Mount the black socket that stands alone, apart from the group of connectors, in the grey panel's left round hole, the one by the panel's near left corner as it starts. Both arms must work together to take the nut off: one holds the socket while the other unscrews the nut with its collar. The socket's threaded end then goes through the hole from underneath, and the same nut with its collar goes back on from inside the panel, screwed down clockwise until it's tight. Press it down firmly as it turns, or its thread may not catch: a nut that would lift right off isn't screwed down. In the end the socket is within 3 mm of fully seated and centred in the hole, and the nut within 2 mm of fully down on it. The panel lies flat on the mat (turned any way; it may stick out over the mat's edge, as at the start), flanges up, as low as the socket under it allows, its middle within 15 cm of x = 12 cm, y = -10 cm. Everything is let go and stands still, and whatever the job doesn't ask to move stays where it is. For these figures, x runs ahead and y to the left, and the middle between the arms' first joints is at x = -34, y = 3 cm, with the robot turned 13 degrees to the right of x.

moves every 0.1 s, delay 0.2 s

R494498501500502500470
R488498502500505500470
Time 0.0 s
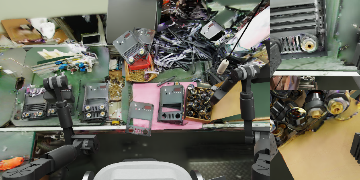C566 R609783359503600501574497567080e639763299 L389796359498600502600502501080e418774294

R485497503501505499485
R484497503501505499500
R484497502500505500500
R484496503500505500500e491497508
R484496503500505500500e492496508
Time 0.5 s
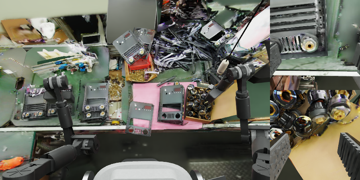C566 R604781360505600502579495561051e634763302 L389796359498600502600502501080e418774294

R486496503500504499500
R485497503501505500500
R484497503501505500500
R484497502500505500500
R484496502500505500500
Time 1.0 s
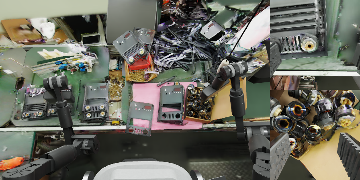C566 R597779361506600502585494552051e629761305 L389796359498600502600502501080e418774294

R484497502500505499500
R484497503500505499500e491495507
R490498502e498495505
R492498503500502500500
R488498504501505500500
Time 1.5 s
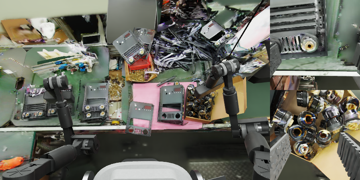C566 R589777362508600502589492544051e622760309 L389796359498600502600502501080e418774294

R484497504501506500500
R484497504500505499500
R484497505500505499500
R485496505500505500500
R488497504500504500500e493495506
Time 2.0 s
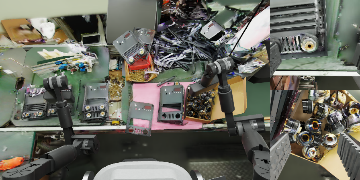C566 R584776364510599503593490536051e618759311 L389796359498600502600502501080e418774294

R489498506500504500500e494494506
R489498508500504500500
R487498509500505500500
R487498510501505500500
R487498510501505500500
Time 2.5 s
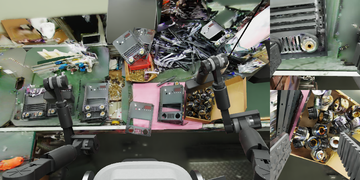C566 R579774367511599502595489528051e613756315 L389796359498600502600502501080e418774294

R488498509500505500500
R487498509500505500500
R491499506
R493500507500502501500
R494500511500503501500
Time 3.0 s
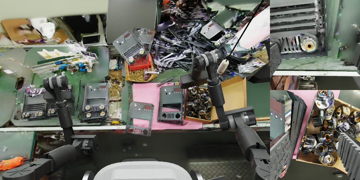C566 R573773372512599503598488519051e607754317 L389796359498600502600502501080e418774294

R493500513500504501500
R492500513500504501500
R492500512500504501500
R492499512500504500500
R492500513500504500500
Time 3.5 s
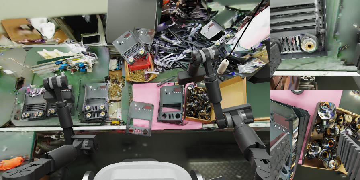C566 R570773378511599503599489512051e602751320 L389796359498600502600502501080e418774294

R492500512500504501500
R492500512500504501500
R492500512500504501500
R493500513500504500500
R493501513500504500500
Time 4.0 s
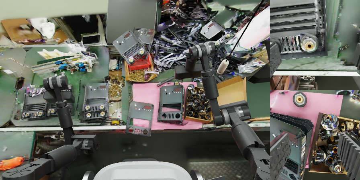C566 R567773385511599503599489504051e598747322 L389796359498600502600502501080e418774294

R493501513500504501500
R493501512500504501500
R493501512500504501500
R492501512500504500500
R493505510499503501500
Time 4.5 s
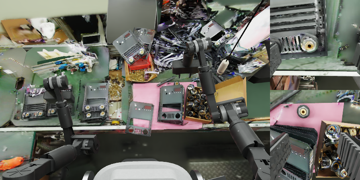C566 R565773392511599503599489497051e594743324 L389796359498600502600502501080e418774294

R493509508499502502500
R495511508499503501500
R495512507499503501500
R494511507
R494511508500502501500
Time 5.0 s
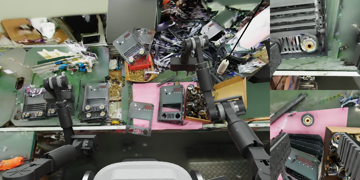C566 R562777398509600502599491491051e590740326 L389796359498600502600502501080e418774294

R494512508500503502500
R496513503
R497515499
R498516498499500502500
R498516498
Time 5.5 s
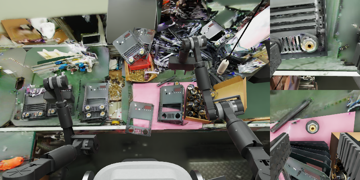C566 R561783401507600503599493487051e589740326 L389796359498600502600502501080e418774294

R498516498
R498517498499500501500
R498516498499500502500
R499516498
R499511498
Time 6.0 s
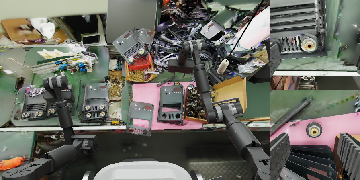C566 R560790401506600502599495487051e589743324 L389796359498600502600502501080e418774294

R498511498499499501500
R498512498
R499512498499500501500
R499511498
R498510498499500501500
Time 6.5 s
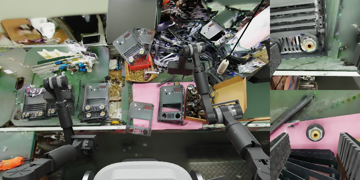C566 R560796401504600502599496488051e589746323 L389796359498600502600502501080e418774294

R498509498
R499508498
R498508498499500501500
R498507498
R499507499
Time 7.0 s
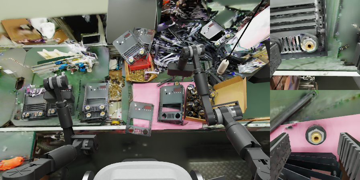C566 R560799400503600501599497487051e589747322 L389796359498600502600502501080e418774294

R499506499
R498505498
R498505498499500501500
R499505499
R499505499
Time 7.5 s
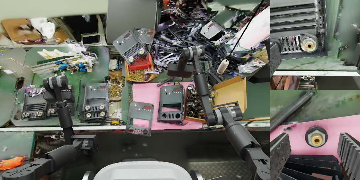C566 R560802400502600501599498487051e589748321 L389796359498600502600502501080e418774294

R498504498
R498504498
R499504499
R499504499
R498504499500499501500
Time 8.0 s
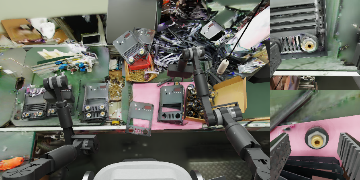C566 R560803400502600501599498487051e589748321 L389796359498600502600502501080e418774294

R498504499
R499504498
R499504498
R499504499
R498504499
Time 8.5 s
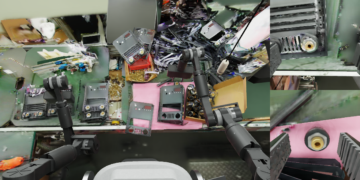C566 R560804400501600501599499488051e590749321 L389796359498600502600502501080e418774294

R498503498
R498502499
R499502499
R499501499
R499501499
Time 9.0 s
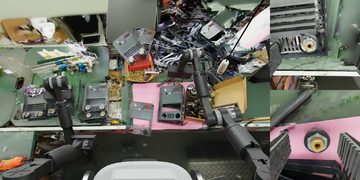C566 R560805400501600501599499488051e590749320 L389796359498600502600502501080e418774294

R498501499
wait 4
R500501499500500501485
R500502498500500501484
R501502498500500500493
R501502498
R501502498
R500502498
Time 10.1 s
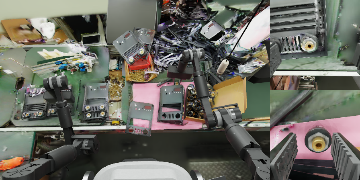C566 R560806399500600501599500488036e590750320 L389796359498600502600502501080e418774294

R500502498
R501502498
R501502498
R501502498
R500502498
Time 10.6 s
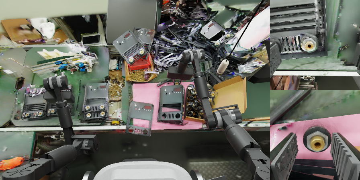C566 R560807399500600501599500488036e590751319 L389796359498600502600502501080e418774294

R500502498
R501501498
R501501498
R501502499
R500503499
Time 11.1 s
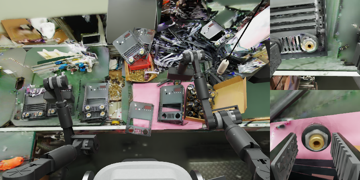C566 R560808398500600501599500488036e590752318 L389796359498600502600502501080e418774294

R500503499
R500502499
R500502499
R500502499
R500502499
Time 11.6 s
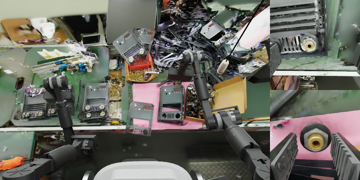C566 R560809397500600500599500488036e591753318 L389796359498600502600502501080e418774294

R500502500
R500503500
hold
R500502500
R500502500
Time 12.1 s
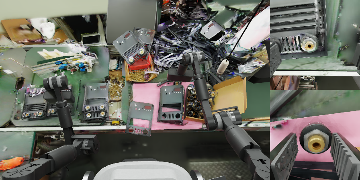C566 R560809397500600501599500488036e591753318 L389796359498600502600502501080e418774294

hold
R501502500
R500502500
R500502499
R500502500
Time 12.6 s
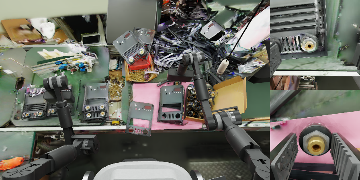C566 R560810397500600501599500488036e591753318 L389796359498600502600502501080e418774294

R500502500
R500500500
hold
R500499500
R500498499
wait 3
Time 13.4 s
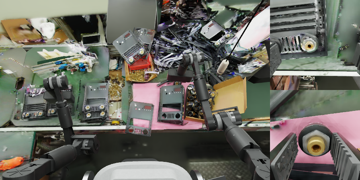C566 R560811397500600501599500488036e591754317 L389796359498600502600502501080e418774294

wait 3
R500500500500501500464
R500500500500501500464
R500500500500500500475
R500500500500500500475
R500500500500500500475
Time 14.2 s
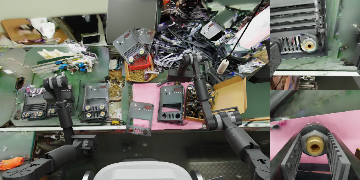C566 R560811397500600501599500487026e591753317 L389796359498600502600502501080e418774294

R500492500
R500486500
R500473501
R500461501
R500462502
R500469503
R500477502
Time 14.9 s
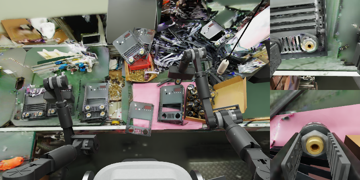C566 R560799396500600500599500488026e591751319 L389796359498600502600502501080e418774294

R500483502
R500489501
R500492501
R500496501
hold
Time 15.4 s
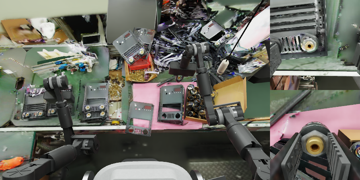C566 R561790396500600500599500488026e591747322 L389796359498600502600502501080e418774294

hold
hold
R498494499 L504499501501503499472
R494489498 L509498502502507498472
R493487499 L511497502503508498487
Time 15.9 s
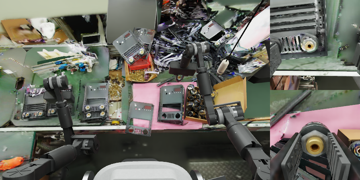C566 R561789396500600500599500487026e591747322 L390796359499600502600502500073e418774293

R492487498 L511497502503507498500e487507495
R494491499 L508498501502505498500e482507495
R494492499 L503499500502505500500
R493490497 L507498501503507499500
R491488496 L510497501503508498500
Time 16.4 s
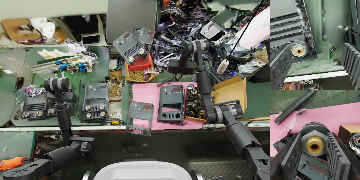C566 R557783396500600500599500487026e589745323 L395794360503600507599498488054e415776292

R490488497 L510497502503508498500e489504497
R493492498 L507498502502505498500e486504498
R492495496500502500490 L505499501502506499500
R490496493500504500490 L510498502503508498500
R488495492500504500490 L513497502503509498500
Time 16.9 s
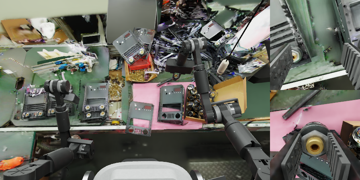C566 R553778394500600500599500486026e586743324 L400793361508599511596495473054e411778290

R491496494500503500490 L510497501503507498500e491503498
R491499493500504500490 L510497501503507498500e488503497
R490501491500505500490 L508497501503508498500
R488501490500504500490 L510497502503508498500
R489501491500504500490 L510498502503508498500
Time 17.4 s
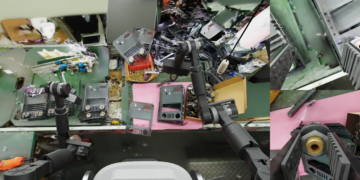C566 R549776390500600500598500478026e583744323 L406792362514598515592493460054e409779289

R489502491500505500490 L511498502503508498500
R489502490500505500490 L511497502503508498500e491502499
R489502489500504500490 L512497502503508498500e489502499
R489501490500504501490 L509497501503508498500
R489502491500505501490e499504497 L510497501503508498500
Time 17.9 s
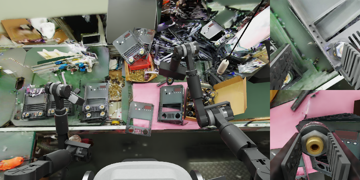C566 R543777385500600500595500469026e579747320 L412790363521596518583492445054e408779289

R489502490500505500490e499503497 L513497502503507497500e513498500
R490502490500504499490 L513497502503508497500e510499500
R490502491500504500490 L512497501503508497500e507499500
R489502490500505500490 L511497501503508498500
R489501490500505500490 L513497501503508497500e510498500
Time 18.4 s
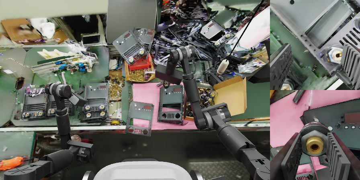C566 R538778381500600500592500461026e577749318 L417789364527594519574492434054e412779288

R488501490500504500490e499503497 L512498500503508497500
R489502490500504500490e501502498 L511498500503507498500
R491502491500504500490 L512497500503507498500
R490502490500505500490 L513497499503508497500e504499500
R489502489500505500490 L512498499503508497500e500500500
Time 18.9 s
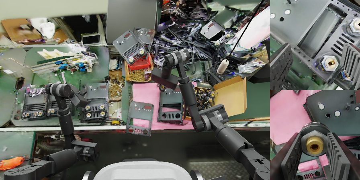C566 R533778375500600500588500452026e574751315 L423788364535592520562494422054e419778288

R489502490500504500490 L511498499502508497500e495502499
R489501490500504500490e500501498 L510498499502508497500e496502499
R489501490500505500490e501501499 L508499499503508498500
R491502491500505500490 L510499498503508498500
R490502491500504500490 L510499498503508498500
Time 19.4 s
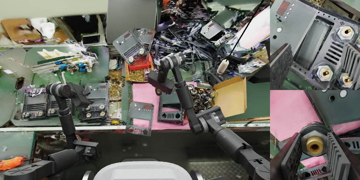C566 R527779370500600500582500443026e571753313 L429786364542589519549495413054e421777288

R489502490500504500490 L510499497503507497500
R488501490500505500490 L510499496503507497500
R488501489500505500490e501501500 L513499497503508497500
R489501490500504500490e504500501 L512499497503507497500e496503497
R493502493500504500490 L511500495502505495500e506501496
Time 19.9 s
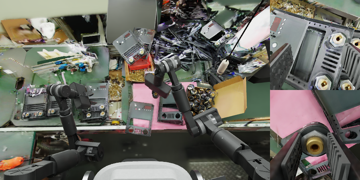C566 R522780365500600500577500436026e569754310 L434786363548586518537499407054e424777287

R491502491500505500490 L513500494501503492500e513498495
R490501490500504500490 L514500494501503491500
R489501490500504500490e500500500 L515499493501503492500
R492501493500503500490e505499503 L510500495500501495500
R495501495500502500490 L510500495500501494500
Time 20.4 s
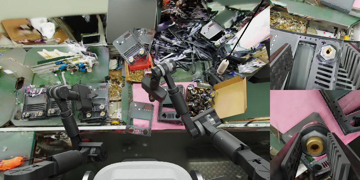C566 R516781360500600500570500429026e567755309 L441786360560578516528498404054e430776284

R493501493500504500490 L511501493501502493500
R491501492500505500490 L511501491501502492500
R490501491500504500490e500499500 L512501491501502493500
R492501493e504498503 L509501493501501495500
R494501495500503500490 L508502492502501495500
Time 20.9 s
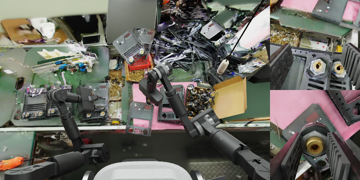C566 R512781356500600500565500424026e566755308 L447786356571570513523496403054e432777281

R493501493500504500490 L509502490502502494500
R491501492500504500490 L510502488501501493500
R490501491500504500490e501499501 L511502489502501493500
R491501492500503500490e504498504 L509503490502501494500
R494501495501503499490 L509503489501501495500
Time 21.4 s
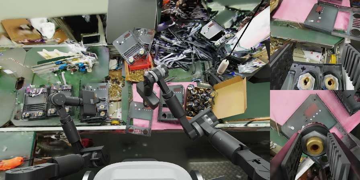C566 R509782353500600500560500420026e565755308 L451786353578561511518495402054e432779277

R493501493500504500490 L509502488501501494500
R491501491500504500490 L510503488501501494500
R491501492500504500490e501498501 L509503488501501494500
R491501492500503500490e503497504 L509503488501501494500
R494501494500503500490 L509503488501501494500
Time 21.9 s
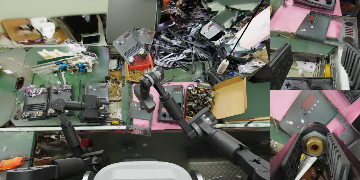C566 R504782348500600500553500415026e564755307 L457787347586550509513495401054e432782270

R493501493500504500490 L510503488501501494500
R491501492500504500490 L510504488501502494500
R491501491500503500490e500498502 L509504488501502493500
R491501491500503500490e502497504 L509503488501502493500e483511481
R492501493501504499490 L508503489500502494500e477512481
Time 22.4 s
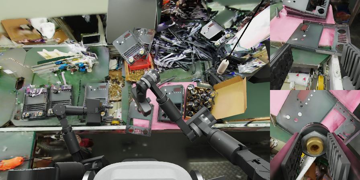C566 R500783344499600500547500412026e563755307 L462788342592538507509497400054e432784263

R490501491500505500490 L505507489500502496500
R489501490500505501490 L506505491500502496500
R489502490500505500490e498498501 L506503492500502496500e480508487
R489502489500504500490e499496503 L506502492500502495500e473510485
R490501491500504500490 L504506489500502497500
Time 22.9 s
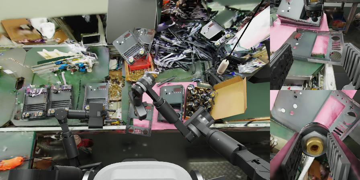C566 R496784340500600500539500408026e561755306 L466788338596529505506498400054e427788256

R490501491500505500490 L505504492500502496500
R491501492500503500490 L505502494500501496500e478506490
R492501493500503500490e500495504 L505502495500501497500e471507489
R493501493500503500490e502494506 L502506491500502498500
R494500495501502499490 L503503493500501498500
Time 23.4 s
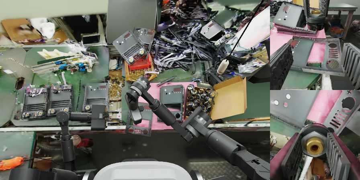C566 R491784336500600500532500405026e559754305 L470789335598521503503498400054e418791251

R494501495500503500490 L504502495500501498500e479504493
R494500494500503500490 L504501496501501497500e473504494
R495501494e502495505 L501505494
R494501495500502500490e504493508 L502503496500501499500
R497500499 L502501497500501498500e485501498
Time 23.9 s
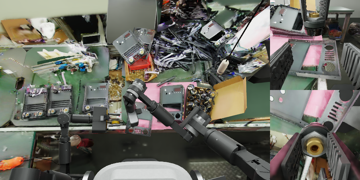C566 R488785333500600500527500404026e558753306 L472790332599516501501499400054e409793247

R497500498500501500490 L502501497e481502497
R497500497500502500490 L501504495500501499500
R497500497 L501502497
R497500497e504494507 L501501498e489500499
R497501497500501500490e506492509 L502500498500501499500e486501500
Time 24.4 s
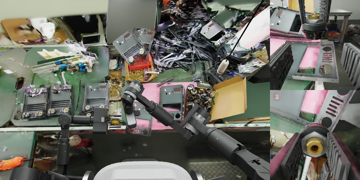C566 R486785331500600500523500403026e559751307 L473790330599513500500500400054e404793246

R499500500 L501502497
R499500499500501500490 L501502498
R499500499 L501501499500500499500
R498500498e503495506 L501500499
R498500498500501500490e504493507 L501500499500500499500e489500499
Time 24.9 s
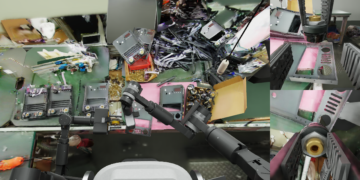C566 R485785330500600500522500402026e560749309 L474790329599512499499500400054e400793245

R499500501 L501501498e488500500
R499501500 L500503497500501500500
R498500498500501500490 L501501498
R498500498 L501500499500501499500
R498500498e502495505 L501500499
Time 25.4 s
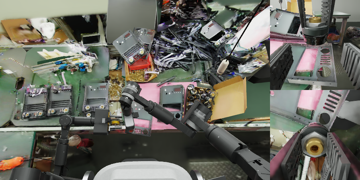C566 R484785329500600500520500402026e560747311 L474790329599510499499500400054e398793245

R498500498500501500490e503494506 L501501499500500499500
Le494500498
Le493500499
hold
hold
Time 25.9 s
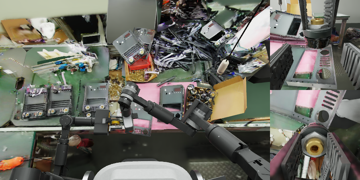C566 R483785328500600500519500402026e560746312 L475790328600509498498500400054e397793245

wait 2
L505500500
L509500500
L509501500
L509500500
L508500500
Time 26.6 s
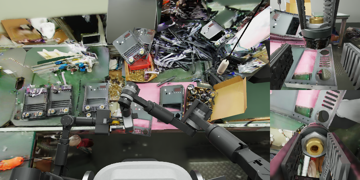C566 R483785328500600500519500402026e560746312 L477791328600509498498500400054e397793245

L507500500e497500501
L507501500e495500501
L506502499
L505501499
L504500500
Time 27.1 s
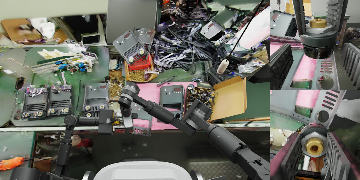C566 R483785328500600500519500402026e560746312 L481791328600509498498500400054e398793245

L504500500
L504500500
L504500500e493500501
L503500500e492500501
L502501499
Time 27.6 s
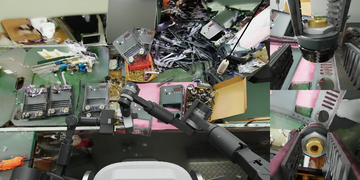C566 R483785328500600500519500402026e560746312 L483791328600508498498501400054e398793245

L502501500
L502500500
L502500500
L503500500
L502500500
L502500499e493500501
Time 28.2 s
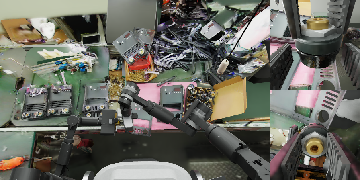C566 R483785328500600500519500402026e560746312 L484792328600509498498500400054e397793245

L503500500e493500501
L502501499
L502501500
L502501500
L501500500500500500460
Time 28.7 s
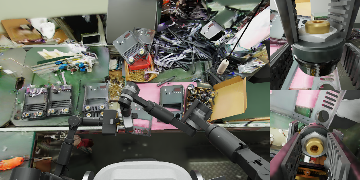C566 R483785328500600500519500402026e560746312 L485791328600509498498500400054e396793246

L500499500500500500460
L500500500500500500463
L500500500500500500463
L500500500500500500464
hold
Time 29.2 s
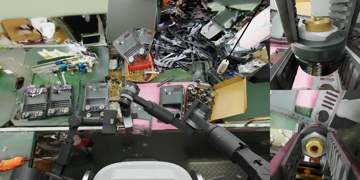C566 R483785328500600500519500402026e561745312 L486792328600509498498500400038e396793246

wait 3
R500500500500480500490
R500500500500460500490
R502500502501456500490
R502499502501456500490
R502499502501455499490
R501499502501455499490
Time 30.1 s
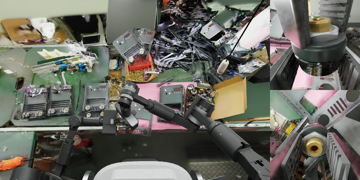C566 R483786328499600500568500427026e563742316 L486792328600509498498500400038e396793246

R501499502501456500490
R501499501500456500490
R502495501500476499490
R501491502501495499490
R500492501
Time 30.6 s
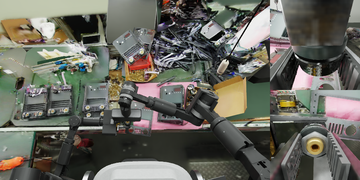C566 R483784328499600500600501501026e566734321 L486792328600509498498500400038e396793246

R500493500
R500496500
hold
hold
hold
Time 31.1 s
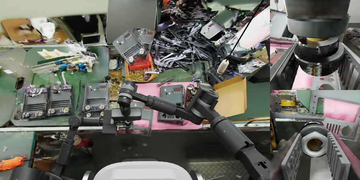C566 R483782328500600501600500502026e566732322 L486792328600509498498500400038e396793246

R500493501
R501486502
R504489507
R506495511
R508499512
R508499512
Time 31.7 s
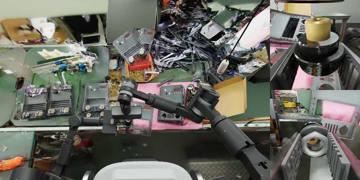C566 R485778330500600500600500502026e566730323 L486792328600509498498500400038e396793246

R508499513
R508499513
R508499512
R508500512e510493506
R508502513e511493506
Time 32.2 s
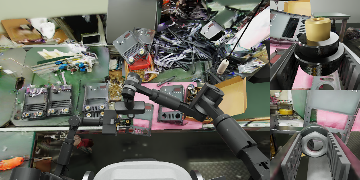C566 R489777336500600500600500502026e570728326 L486792328600509498498500400038e396793246

R510503514
R509503513
R509502512
R508502512
R508503512
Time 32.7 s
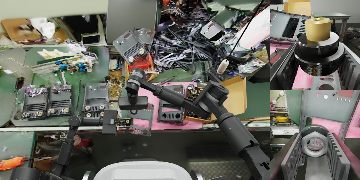C566 R493779343500600500600500502026e574727328 L486792328600509498498500400038e396793246

R508503512
R506507508
R503512504
R502514502
R502515502
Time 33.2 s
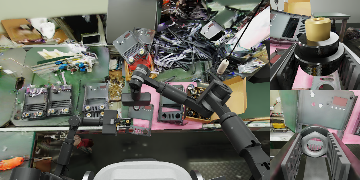C566 R495780347500600500600500502026e577727328 L486792328600509498498500400038e396793246

R502515502
R502515502
R502515502
R502514502
R501514501
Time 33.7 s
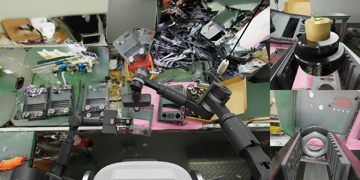C566 R496788349500600500600500502026e578730327 L486792328600509498498500400038e396793246

R501514500
R501515499
R501515499
R500515499
R500515500
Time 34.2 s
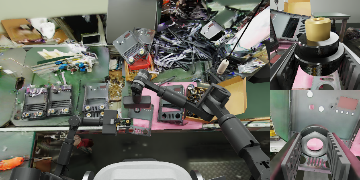C566 R496795349500600500600500502026e578733326 L486792328600509498498500400038e396793246

R500515499
R501514499
R501514499
R500515500
R500515499
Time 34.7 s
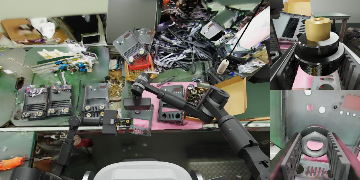C566 R496803349500600500600500501026e579736324 L486792328600509498498500400038e396793246

R500515499
R500512499
R500512499
R500514500
R500509499
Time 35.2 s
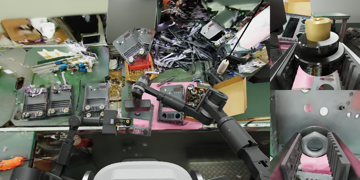C566 R496810349500600500600500501026e578739323 L486792328600509498498500400038e396793246

R500506499
R500506500
R500504499500500500517
R500501499500500500517
R500500500500500500512
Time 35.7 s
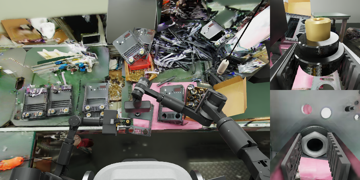C566 R496813349500600500600500501030e578740322 L486792328600509498498500400038e396793246

hold
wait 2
R500494500
R500487500
R500473501
R500461501
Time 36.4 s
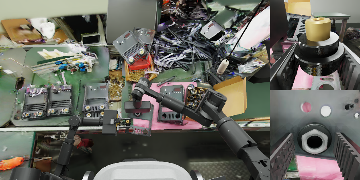C566 R497812349500600500600500502042e578739323 L486792328600509498498500400038e396793246

R498453500
R497449498
R489454486500503501500e489490502
R481461475500506501500e481495497
R476469467500506501500
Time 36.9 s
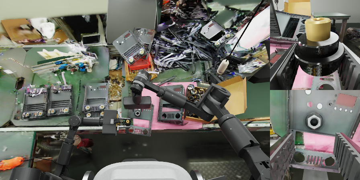C566 R496791347501600500600499500042e577732326 L486792328600509498498500400038e396793246

R476472467501505500500
R481478473500503500500
R485483480500502501500
R490489486500502501500
R492492489500502500500
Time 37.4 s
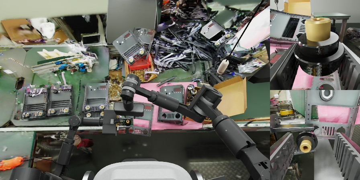C566 R486777332500600500600500490042e567730324 L486792328600509498498500400038e396793246

R495494493
R496495495
R498498498e501494503
Re502495503
hold
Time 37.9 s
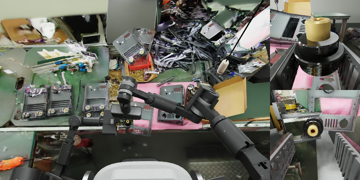C566 R483774328500600500599500488042e564729323 L486792328600509498498500400038e396793246

hold
hold
R500506500500500500494
R500511500500500500494
R501512500
R500511500
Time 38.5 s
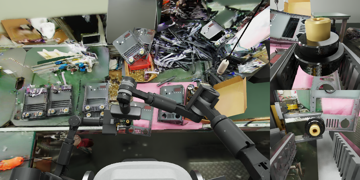C566 R483775328500600500599500488038e564728323 L486792328600509498498500400038e396793246

R500510500
R500510500
R500509500
R501508500
R501507500e504498502
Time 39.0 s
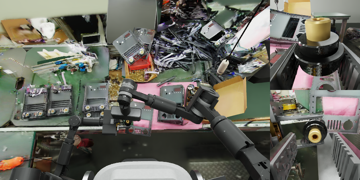C566 R483780328500600500599500488037e565731323 L486792328600509498498500400038e396793246

R500507500e503497503
R501505501
R500504500
R500504500
R500504500
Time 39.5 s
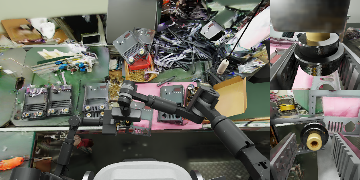C566 R483783328500600500599500488037e566731323 L486792328600509498498500400038e396793246

R500504500
R500504500
R501503500
R501503500
R500503500
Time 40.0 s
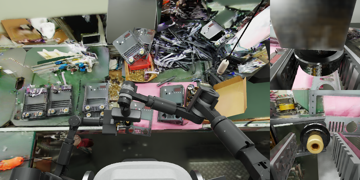C566 R483785328500600500599500488037e566731323 L486792328600509498498500400038e396793246

R500503500
R500503500e502496502
R500502500e502496503
hold
R500502500
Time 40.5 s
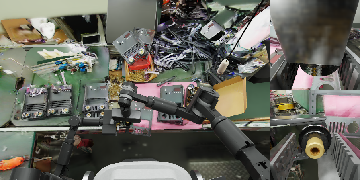C566 R483787328500600500599500488037e567732323 L486792328600509498498500400038e396793246

R500502500
R500503500
R500503500
R500503500
R500502500
R500501500500500500463
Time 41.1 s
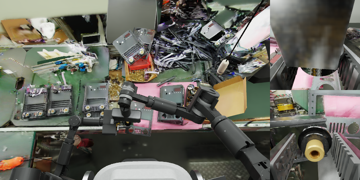C566 R483787328500600500599500488037e567731323 L486792328600509498498500400038e396793246

R500501500500500500463
R500501500500500500473
R500500500500500500473
R500500500500500500473
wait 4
L500500500500500500519
L500500500500500500519
L500500500500500500514
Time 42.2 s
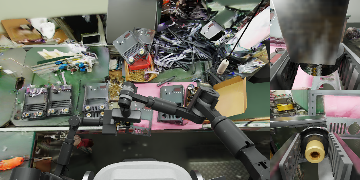C566 R483788328500600500599500488028e567732323 L486792328600509498498500400042e396793246

hold
hold
hold
R505500502 L495498500500500500524
R509500504500498500490 L489496500500500500524
R508500504 L491497500500500500510
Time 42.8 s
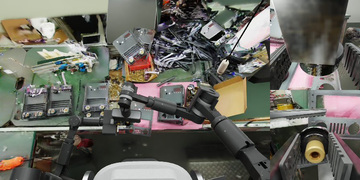C566 R483788329500600500599500488028e567732323 L486792328600509498498500400063e396793246

R505500503 L490498501
R504500503 L488497501
R505500503500499500490 L486496501
R505500502 L486496501501501501500
R505500502500498500490 L486496501
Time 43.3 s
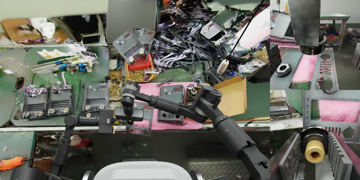C566 R486788330500600500599500489028e570732324 L480790328600509498498500400080e393793246

R504500502 L488496502
R505500503 L488497501500502503500
R506500503 L487497501501504506500
R506500503500498500490 L486497502502505506500
R506500504 L486496502501505506500
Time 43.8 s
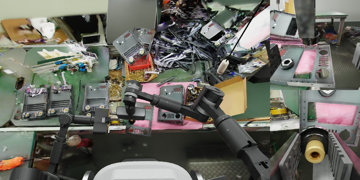C566 R489788331500600500600500491028e573732325 L474788328599512495495500400080e388792248

R505500503 L489497502501503505500
R505500503500499500490 L489497503502503505500
R505500503 L487497502501505505500
R506501503500499500490 L485496503501505505500
R506501503500498500490 L485496503501504506500
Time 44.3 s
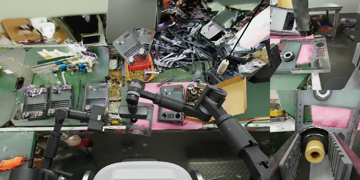C566 R492789333500600500600500494028e576732326 L466786329597522487486501401080e380790257

R505500503 L487497502501504505500
R505505502 L489497502501504505500
R505511502500499500490 L489497503501504505500
R506513503 L488497502502504504500e495495513
R506514503500499500490 L488497502501503504500e495495512
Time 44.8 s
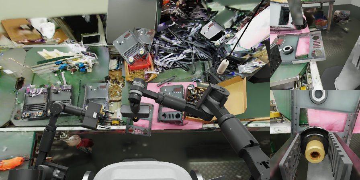C566 R494790334500600500600500497028e578733326 L460784330593531480478501402080e374786264

R504510502 L492497502501502503500
R502510500 L495499502501502503500
R500513500 L496499501
R500515499 L496499501500501501500
R501515499 L496500501500501502500
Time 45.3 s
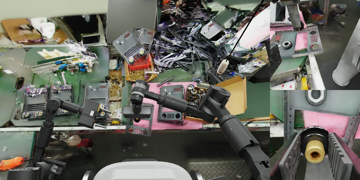C566 R496796335500600500600500497028e581735325 L456783330590537476474501403080e371784269

R501513499 L497499501
R501512500 L497499500500501501500
R500511500 L497500500
R500508499 L498500500501501501500
R500507499 L498500500
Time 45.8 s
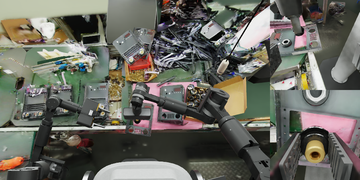C566 R496803335500600500600500497028e581738324 L454783331589538475473500404080e370783270

R500507500
R500507499 L498499501500501501500
R500507499
R500506500 L499499500
R500505500 L499500500
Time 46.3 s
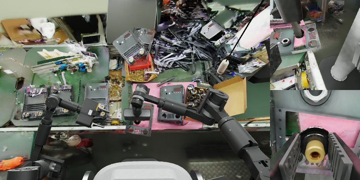C566 R496806335500600500600500497028e581740323 L454783331588540474471501404080e369783271

R500505500 L498500500
R500505499 L498500500500501501500
R500503499
R500503500
R500503500
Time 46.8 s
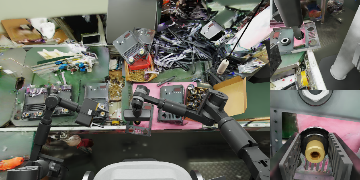C566 R496809335500600500600500497028e581741322 L453783331587540473470501404080e369782272

R500503500
R500503500
R500503500
R500502499
R500502499
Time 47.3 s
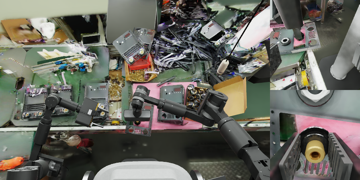C566 R496811335500600500600500497028e581742322 L453783331587541473470501404080e368782272

R500502500
R499502500
R500503500
R500503500
R500502500 Le495498500
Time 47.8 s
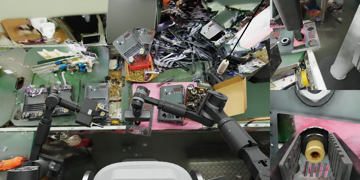C566 R496812335500600500600500497028e581742322 L453783331587541473470501405080e368782272

R500502499 Le494498500
R500502499
hold
hold
hold
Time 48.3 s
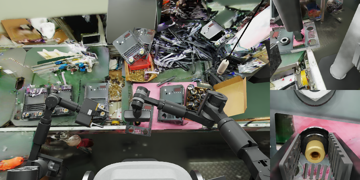C566 R496813335500600500600500497028e581742322 L453783330587541473470500405080e367782272

hold
R500500500500500500514
R500501500500500500513
R500501500500500500508
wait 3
R500494500
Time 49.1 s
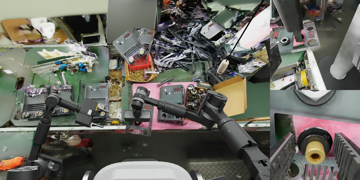C566 R496813335500600500600500497041e581742322 L453783330587541473470500405080e367781273

R500488500
R499482501
R499478501
R500481501
R500486501
R499491501
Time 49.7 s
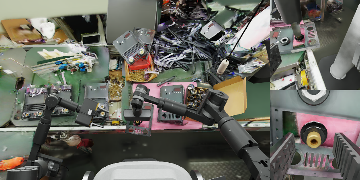C566 R496806335500600500600500498041e581740323 L453783330587541473470500405080e367781273

R500493501
R500496500
hold
hold
hold
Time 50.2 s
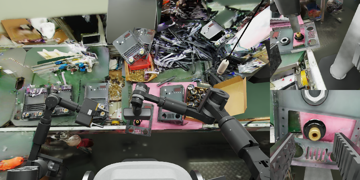C566 R496802335500600500600500498041e581738324 L453783330587541473470500405080e367781273

R495502504501501500482
R490503507502502500482
R490503506501502500492
R490503506501502500500
R489503507502502500500
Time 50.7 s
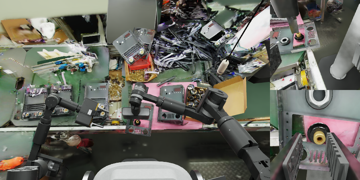C566 R494803337500600501600500496024e579738324 L453783330587541473470500405080e367781273

R488503507502502500500
R488503507502503500500
R488504508502503500500
R488504508502503500500
R489503507
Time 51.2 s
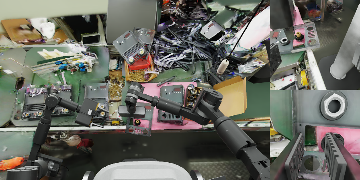C566 R489805341500600505600500491023e573737323 L453783330587541473470500405080e367781273

R490506506501502500500
R491509505
R492511504501502499500
R492511504
R493508503501501500500
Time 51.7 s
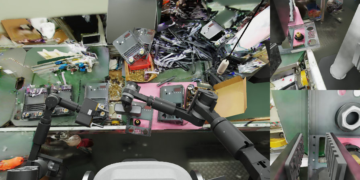C566 R483809345501600508599500486023e567736321 L453783330587541473470500405080e367781273

R497509501
R499510499
R500510499e498509494
R500506500e499508495
R499506498
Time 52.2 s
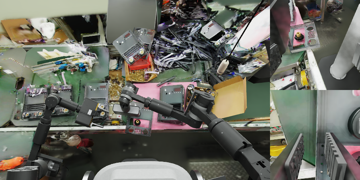C566 R481813346501600509599500485023e564737319 L453783330587541473470500405080e367781273

R500507499
R500504499500500500478
R500501500500500500478
R500500500500500500493
hold
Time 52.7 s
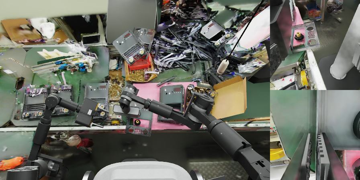C566 R481815346501600509599500485004e564739318 L453783330587541473470500405080e367781273

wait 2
R500494500
R500488500
R500487500
R500487500
R500490500
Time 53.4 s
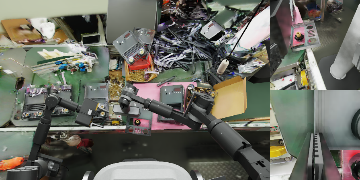C566 R482812346501600509599500486001e564738318 L453783330587541473470500405080e367781273

R500492501
R500496501
hold
hold
hold
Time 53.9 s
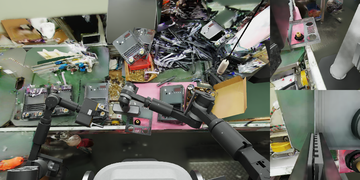C566 R482809346501600509599500486001e564737319 L453783330587541473470500405080e367781273

R497494501
R495489503
R498491507500495500500
R503497510500491500500
R506499511500491500500
R506499510500492500500
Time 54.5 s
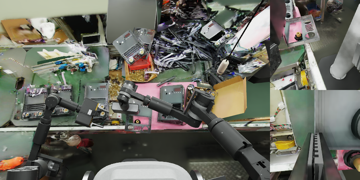C566 R481806348501600509600500492001e564735320 L453783330587541473470500405080e367781273

R504499506500496500500
R503501505500497500500
R504502506500495500500
R505502507500495500500
R504502506500495500500
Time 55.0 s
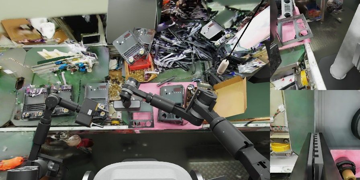C566 R483806352499600509600500503001e566734321 L453783330587541473470500405080e367781273

R504501506500496500500
R504501505500497500500
R503501504500497499500
R502501503
R501502502
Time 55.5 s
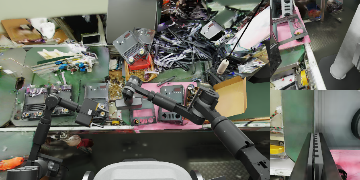C566 R485807355499600508599500510001e567733322 L453783330587541473470500405080e367781273

R500503500
R501504500
R501504500e502506498
R501503500e501506497
R500503499
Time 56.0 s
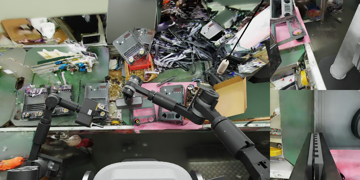C566 R485808355499600509599500511001e567733322 L453783330587541473470500405080e367781273

R500503500
R501503500
R501503500
R501502500
R500502500
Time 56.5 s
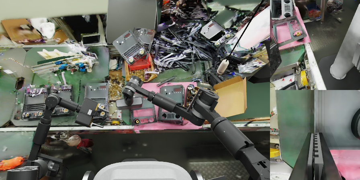C566 R485809355499600508599500511001e567735321 L453783330587541473470500405080e367781273

R500503500
R501503500
R501502500
R501502499
R501502499
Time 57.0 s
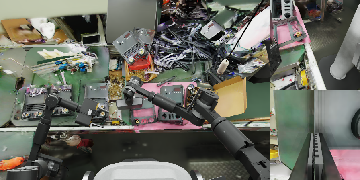C566 R485810355499600508599500511001e567735321 L453783330587541473470500405080e367781273

hold
hold
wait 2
R501502500
R502503499
R501504499
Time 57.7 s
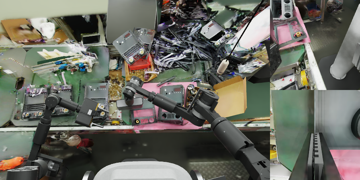C566 R486811355499600508599500511001e568736321 L453783330587541473470500405080e367781273

R500504499
R500504499
R500505500
R501505500
R500505500
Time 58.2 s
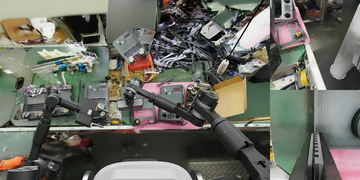C566 R486812355499600508599500511001e568737321 L453783330587541473470500405080e367781273

R500503500500500500524
R500501500500499500524
R500500500500500500512
hold
hold
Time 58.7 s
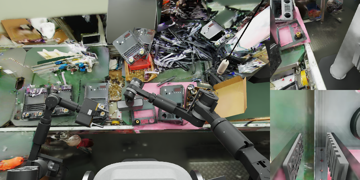C566 R486814355499600508599500511024e568737321 L453783330587541473470500405080e367781273

hold
R501492500
R501484500
R503487502500492500511
R505493504499484500511
R508496505499482500500
R508497505499482499500
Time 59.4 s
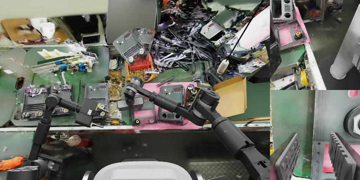C566 R487810355498600507597500523035e570736322 L453783330587541473470500405080e367781273

R509499505499482499500e507501502
R508499504499482499500e507501502
R508499503498482500500
R509498504498482499500
R509498505499482499500
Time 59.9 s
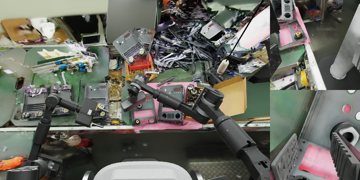C566 R491809357498600505585500553035e573734324 L453783330587541473470500405080e367781273

R508498505499482499500
R509499505499483499500
R508499504499484500500
R506499503499490500500
R505499503499491499500
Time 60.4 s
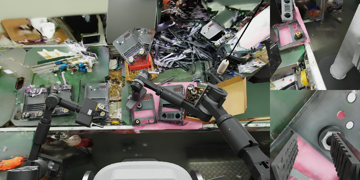C566 R495808358498600501562501579035e576732326 L453783330587541473470500405080e367781273

R505499503499488499500
R505499503499488500500e502502500
R505499502499489500500e502503499
R504500501499490500500
R504500502500491499500
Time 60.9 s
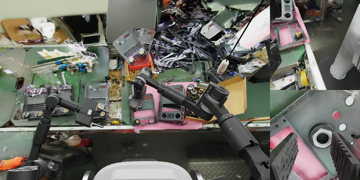C566 R497807360498600499543502590035e577731326 L453783330587541473470500405080e367781273

R504499502500492499500
R503500501500494500500
R502502501500496500500
R502503501
R501502501499498500500
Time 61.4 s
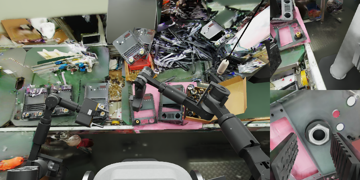C566 R499807360499600498530502595035e578731327 L453783330587541473470500405080e367781273

R501502501499497500500
R501502501500497500500
hold
R501501500
R501502500
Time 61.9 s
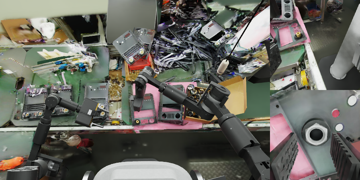C566 R500809361500600498526502597035e578731327 L453783330587541473470500405080e367781273

R500503500
R500503500
R500502500
R500502500
hold
hold
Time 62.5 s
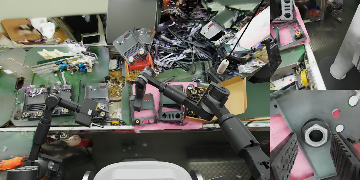C566 R500810361499600498525502597035e578731327 L453783330587541473470500405080e367781273

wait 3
R500501500
R499502501500499500500
R499502501
R499501501
R499502501500499500500
R499503500
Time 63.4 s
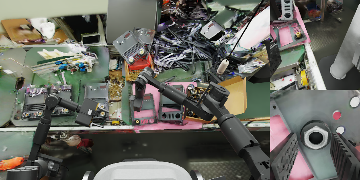C566 R500810361499600497525503597035e578732326 L453783330587541473470500405080e367781273

R500502500
R500502500
hold
R500502500
R500502500
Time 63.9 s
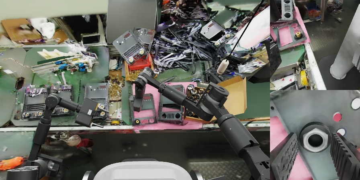C566 R499811361499600497524503597035e577732326 L453783330587541473470500405080e367781273

R500502500
R500502500
R500502500
hold
R500502500
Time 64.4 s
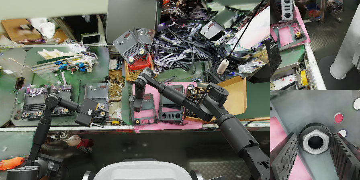C566 R499812361499600497524503597035e577732326 L453783330587541473470500405080e367781273

R500503500
R500502500
R500502500
R500502500
R500500500
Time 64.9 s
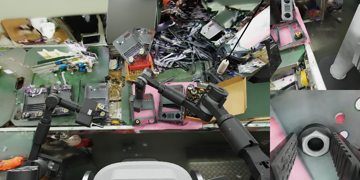C566 R499813361499600497523503597035e577733326 L453783330587541473470500405080e367781273

hold
hold
R501499500
R501498500
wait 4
R501499500
R500499500500500500465
R500499500500500500465
R500500500500500500475
R500500500500500500475
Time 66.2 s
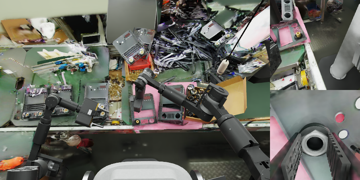C566 R499813361499600498523503597026e577732326 L453783330587541473470500405080e367781273

R500500500500500500475
R500493500
R500487500
R500486501
R500486501
R500489501
R500492501
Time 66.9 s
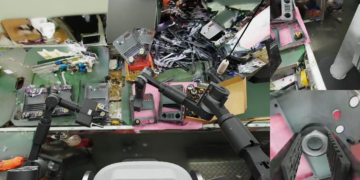C566 R500808361500600498523502597026e578731327 L453783330587541473470500405080e367781273

R500496500
hold
hold
hold
R500500499 L503501505500500500460
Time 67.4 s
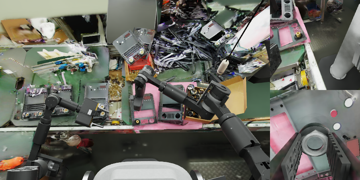C566 R500806361500600498523502597026e578730327 L453783330587541473470500405080e367781273

R499499498 L505503511500500500460
R499499497500501500490 L506503513500500500460
R499499496 L507502513500500500461
R500499497 L507502513500500500473
R500499497500501500490 L506502513500500500492
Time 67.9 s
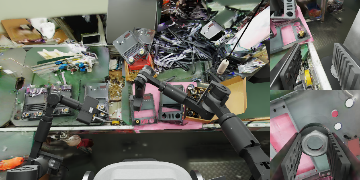C566 R499805360500600498524502597026e578730327 L454784334587541473470500405025e368781276

R499499497 L505502511
R499499497 L506502511
R500499497500501500490 L507502512
R499499496 L507502513
R499499496500501500490 L506502513
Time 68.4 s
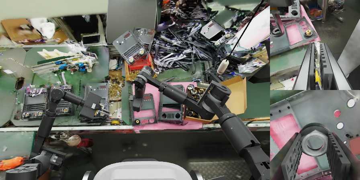C566 R499804359499600498526502597026e579730327 L457786341587541473470500405005e371779281

R499499496 L506502513
R500499497500501500490 L507502513
R500499497 L506502512
R499499497 L506503511
R499500496500501500490 L507503512
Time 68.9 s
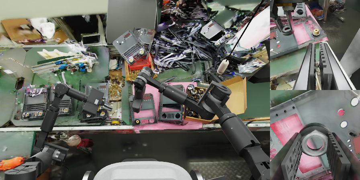C566 R499804357499600498528502596026e579730327 L460787347587541473470500405005e375777287

R499500496 L508503512
R499499496500501500490 L508503512
R500499497 L508503512
R500500497 L508503512
R499500497500501499490 L507502511
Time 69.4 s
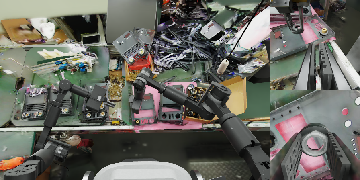C566 R498803356499600498529502596026e579731327 L463789353587541473470500405005e378775292

R499499496 L507504510500499501500
R498499496 L509505509
R499500496500501500490 L510505508500498502500e512500504
R499500496 L510505509501498502500e512500504
R499500495500501500490 L511505509501499502500
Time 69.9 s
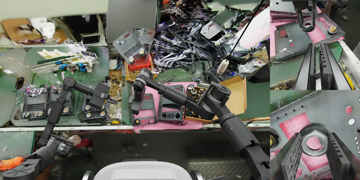C566 R498803354500600498531502595026e579731327 L467792359587543474472499404005e382773296

R500500496 L508505508
R499500496501501500490 L509505507500497503500
R499499496 L510506507501496505500
R499500495500501500490 L511507505501497505500
R499500495500502500490 L511507505501496505500
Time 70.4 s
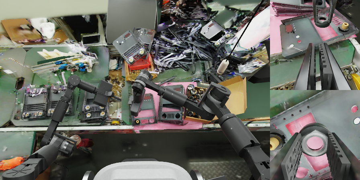C566 R497803351500600498533502595026e579732327 L472795364585549479477499403005e386773297

R499500496 L510506504501496504500
R499500496500501500490 L511507503501497504500
R500500496 L512508503501497504500
R499500496500501500490 L512508503501497504500
R499501496 L512508503500496505500
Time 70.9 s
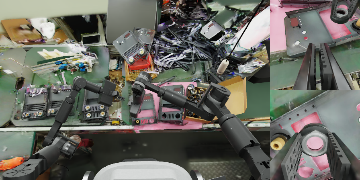C566 R497803350500600498535502594026e579732326 L476799366582556485483499401005e389774297

R499501496500502500490e501506497 L512508503500496505500
R499500496 L512508502501497504500
R499500496 L508505501501498503500
R499500494500502500490 L506503500e509502498
R498500491500503500490 L506504502500499502500e510502498
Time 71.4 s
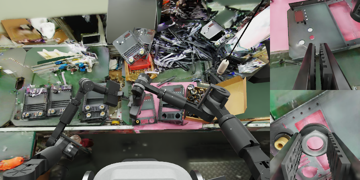C566 R497803347500600499537501593026e579734326 L482804368577563492490499400005e393774297

R498501490500502500490 L508504502500498503500
R498501490501502500490 L507503501501498502500
R498501491501502500490 L506503501501498502500
R498501492500502500490 L505504500
R498501493 L505503500500499501500
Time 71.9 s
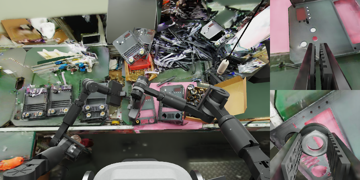C566 R496803344500600499542501591026e580735325 L485806369575566494493499400005e396775296

R499500493500502500490 L504503501500499502500
R499500494 L504502501
R499501495 L503501501500499501500
R499501495500501500490 L503502501
R499500495 L503502500500499501500
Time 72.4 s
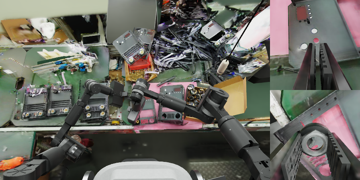C566 R495803340500600499544501590026e579737324 L487807370573568496495499400005e398775296

R499500496500501500490 L503501500
R499500497 L502501500e496499502
R499500497500501500490 L502501500501500501500e495498502
R499500497 L501502500
R499500497 L502501501500499501500
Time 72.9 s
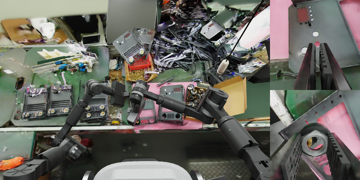C566 R495803339500600499546501589026e579737324 L489807370573569497496500400005e398775296

R499500497500501500490
R500501497 L502501500
R500501497 L501502500
R500500497 L501501500500499501500
R499500497500501500490 L502501500
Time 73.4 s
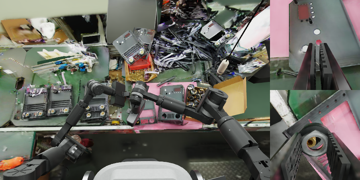C566 R495803337500600499547501588026e579738324 L488808370572570498497500400005e398775297

R499500498 L502501500
R499500498 L502501501e497498503
R499501497501501500490 L502501501500500501500e496498503
R500501498
R500500498
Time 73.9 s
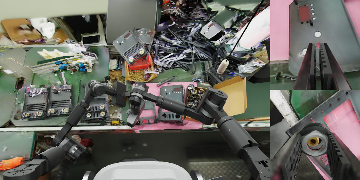C566 R494803336500600500549500587026e579738323 L490809370571570499498500400005e398775297

hold
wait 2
R503501499 L500501500
R506502498 L501502500
R506502498 L501502500
R503504499 L501504501
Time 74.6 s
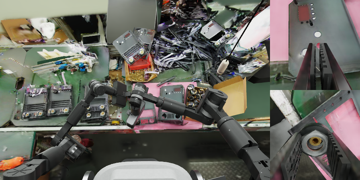C566 R495804335500600500549500587026e580739323 L490809370571571498498500400005e398774298

R501505500 L501505501
R501504500 L501504500
R500504500 L502503500
R500504500 L502504500
R500504499 L501504500
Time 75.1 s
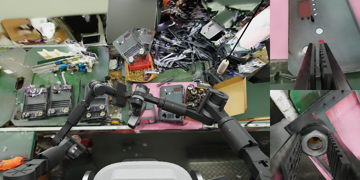C566 R496805335500600500549500587026e581740323 L490811371570571499498500400005e398774298

R500504500 L501503501
R500504500 L501503501
R500503500 L502502500
L501501500
R500502500498500500490 L501501500e494499501
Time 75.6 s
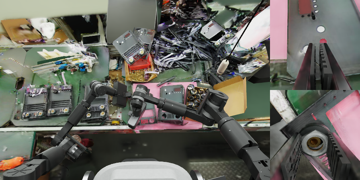C566 R496807335500600500549500587026e581741323 L490813371570571499498500400005e398774298

R500502501496500500490 L501502500e494499501
R501502501495500500490 L499503500
R500501501497500500490
R500502501498500500490 L500501500
R500502501497500500490 L501501501
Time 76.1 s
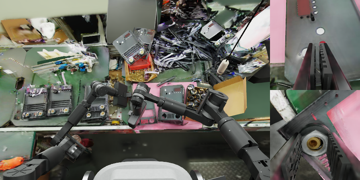C566 R496808335500600495549504587026e580741322 L491813371571571499498500400005e398774298

R500502501496500500490 L501502500
R500502501496500500490
R500502500497500500490 L500501500
R500502500497500500490 L500501501
R499502501496500500490 L501501500
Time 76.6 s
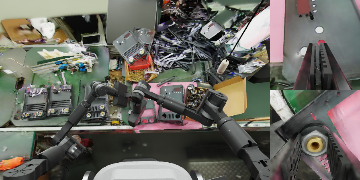C566 R497809336500599489549509587026e579741322 L491814371571571499498500400005e398774298

R499502501497500500490 L501501500
hold
hold
hold
hold
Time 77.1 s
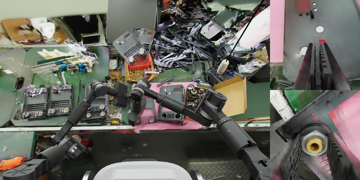C566 R496810336500599485549513586026e578741322 L491814372571571499498500400005e398774298

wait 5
R500501500
hold
R500500499500516497490
R500500499500533495490
R500501499500536495490
R500501499500536495490
R499501499500537495490
R499500499500537495490
R500501499500536495490
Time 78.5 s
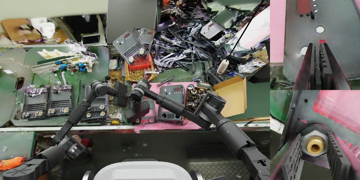C566 R496810336500599485590506543026e577744320 L491814372571571499498500400005e398774298

R500502499500536495490e493514488
R499501499499537494490e492515488
R498502497499537495490
R498502498500536495490
R499502498500536495490
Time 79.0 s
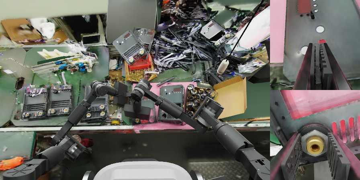C566 R496810336500599485596496473026e575750315 L491814372571571499499500400005e398774298

R499501498500521497490
R500501499499505499490
R501500500
hold
R500500500
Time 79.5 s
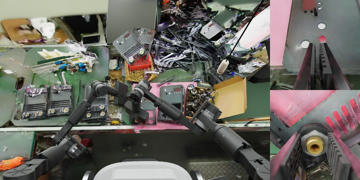C566 R495810336500599485579491440026e573753312 L492813372571570499498500400005e398774298

hold
R500499500
R500498500
hold
hold
hold
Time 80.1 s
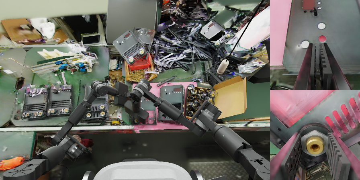C566 R495810336500599485579491439026e572752312 L492813372571570499498500400005e398774298

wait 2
R500497501 L500496500
R501494501 L500491500
R500496501 L500493500
L500496501
L500497500
L500496500
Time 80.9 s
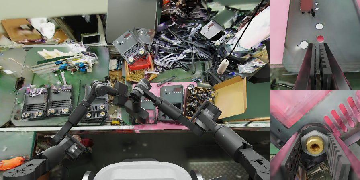C566 R496809336501599485579490439026e572752313 L492812371571571498498499400005e398774298

L500496500
Re504496505 L500497500
Re504495505 L501497501
L501497501
L500497500
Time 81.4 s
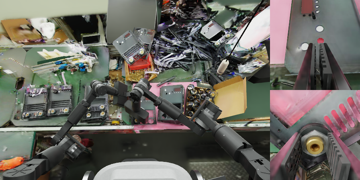C566 R495809336500599485579490439026e573751313 L492811371571571498498500400005e398774299

L500497500
L501497500
L501498500
hold
hold
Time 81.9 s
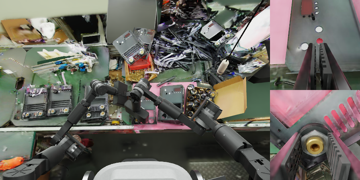C566 R496809336501599485579490439026e573751314 L492810371571571498498499400005e398773299

hold
R500503500
R500505499
R500504499500499500514
R500501499500499500511
R500500500500500500506
hold
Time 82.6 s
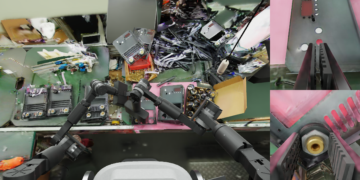C566 R496810336501599485579490439034e573751314 L492810371571571498498500400005e398773299

hold
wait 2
R500494501 L497494498
R500487502 L494488496
R500475504 L488477493
R499466506 L484469491
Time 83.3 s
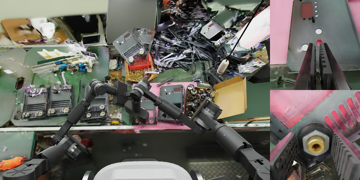C566 R496808336501599485579490439037e573750314 L491807371571571499498500400005e396773299

R499468507 L485470492
R499473506 L487475493
R499481504 L491482495
R499486503 L493487497
R499490501 L495491498
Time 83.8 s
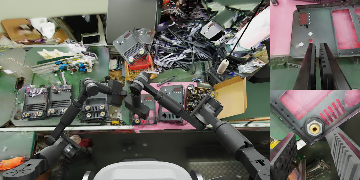C566 R496794339501599485579490439037e572744318 L484794366570571498498500400005e391773299

R500492501e503492506 L497494499
R500496501e504494505 L498497499
R501499502
hold
hold
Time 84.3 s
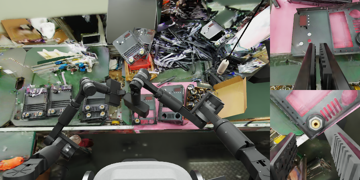C566 R495790339501599485579490439037e572742320 L483791366571571499498500400005e390773299

hold
hold
hold
hold
hold
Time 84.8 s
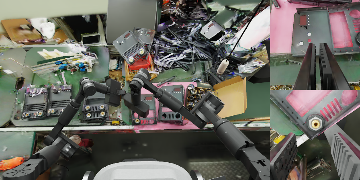C566 R495790339501599485579490439037e572742320 L483791366571571499498500400005e390773299

hold
hold
hold
hold
hold
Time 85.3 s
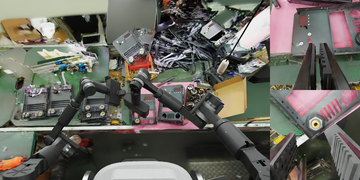C566 R495790339501599485579490439037e572742320 L483791366571571499498500400005e390773299

hold
hold
hold
hold
hold
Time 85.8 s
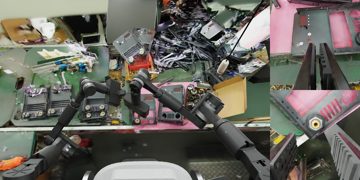C566 R495790339501599485579490439037e572742320 L483791366571571499498500400005e390773299

done
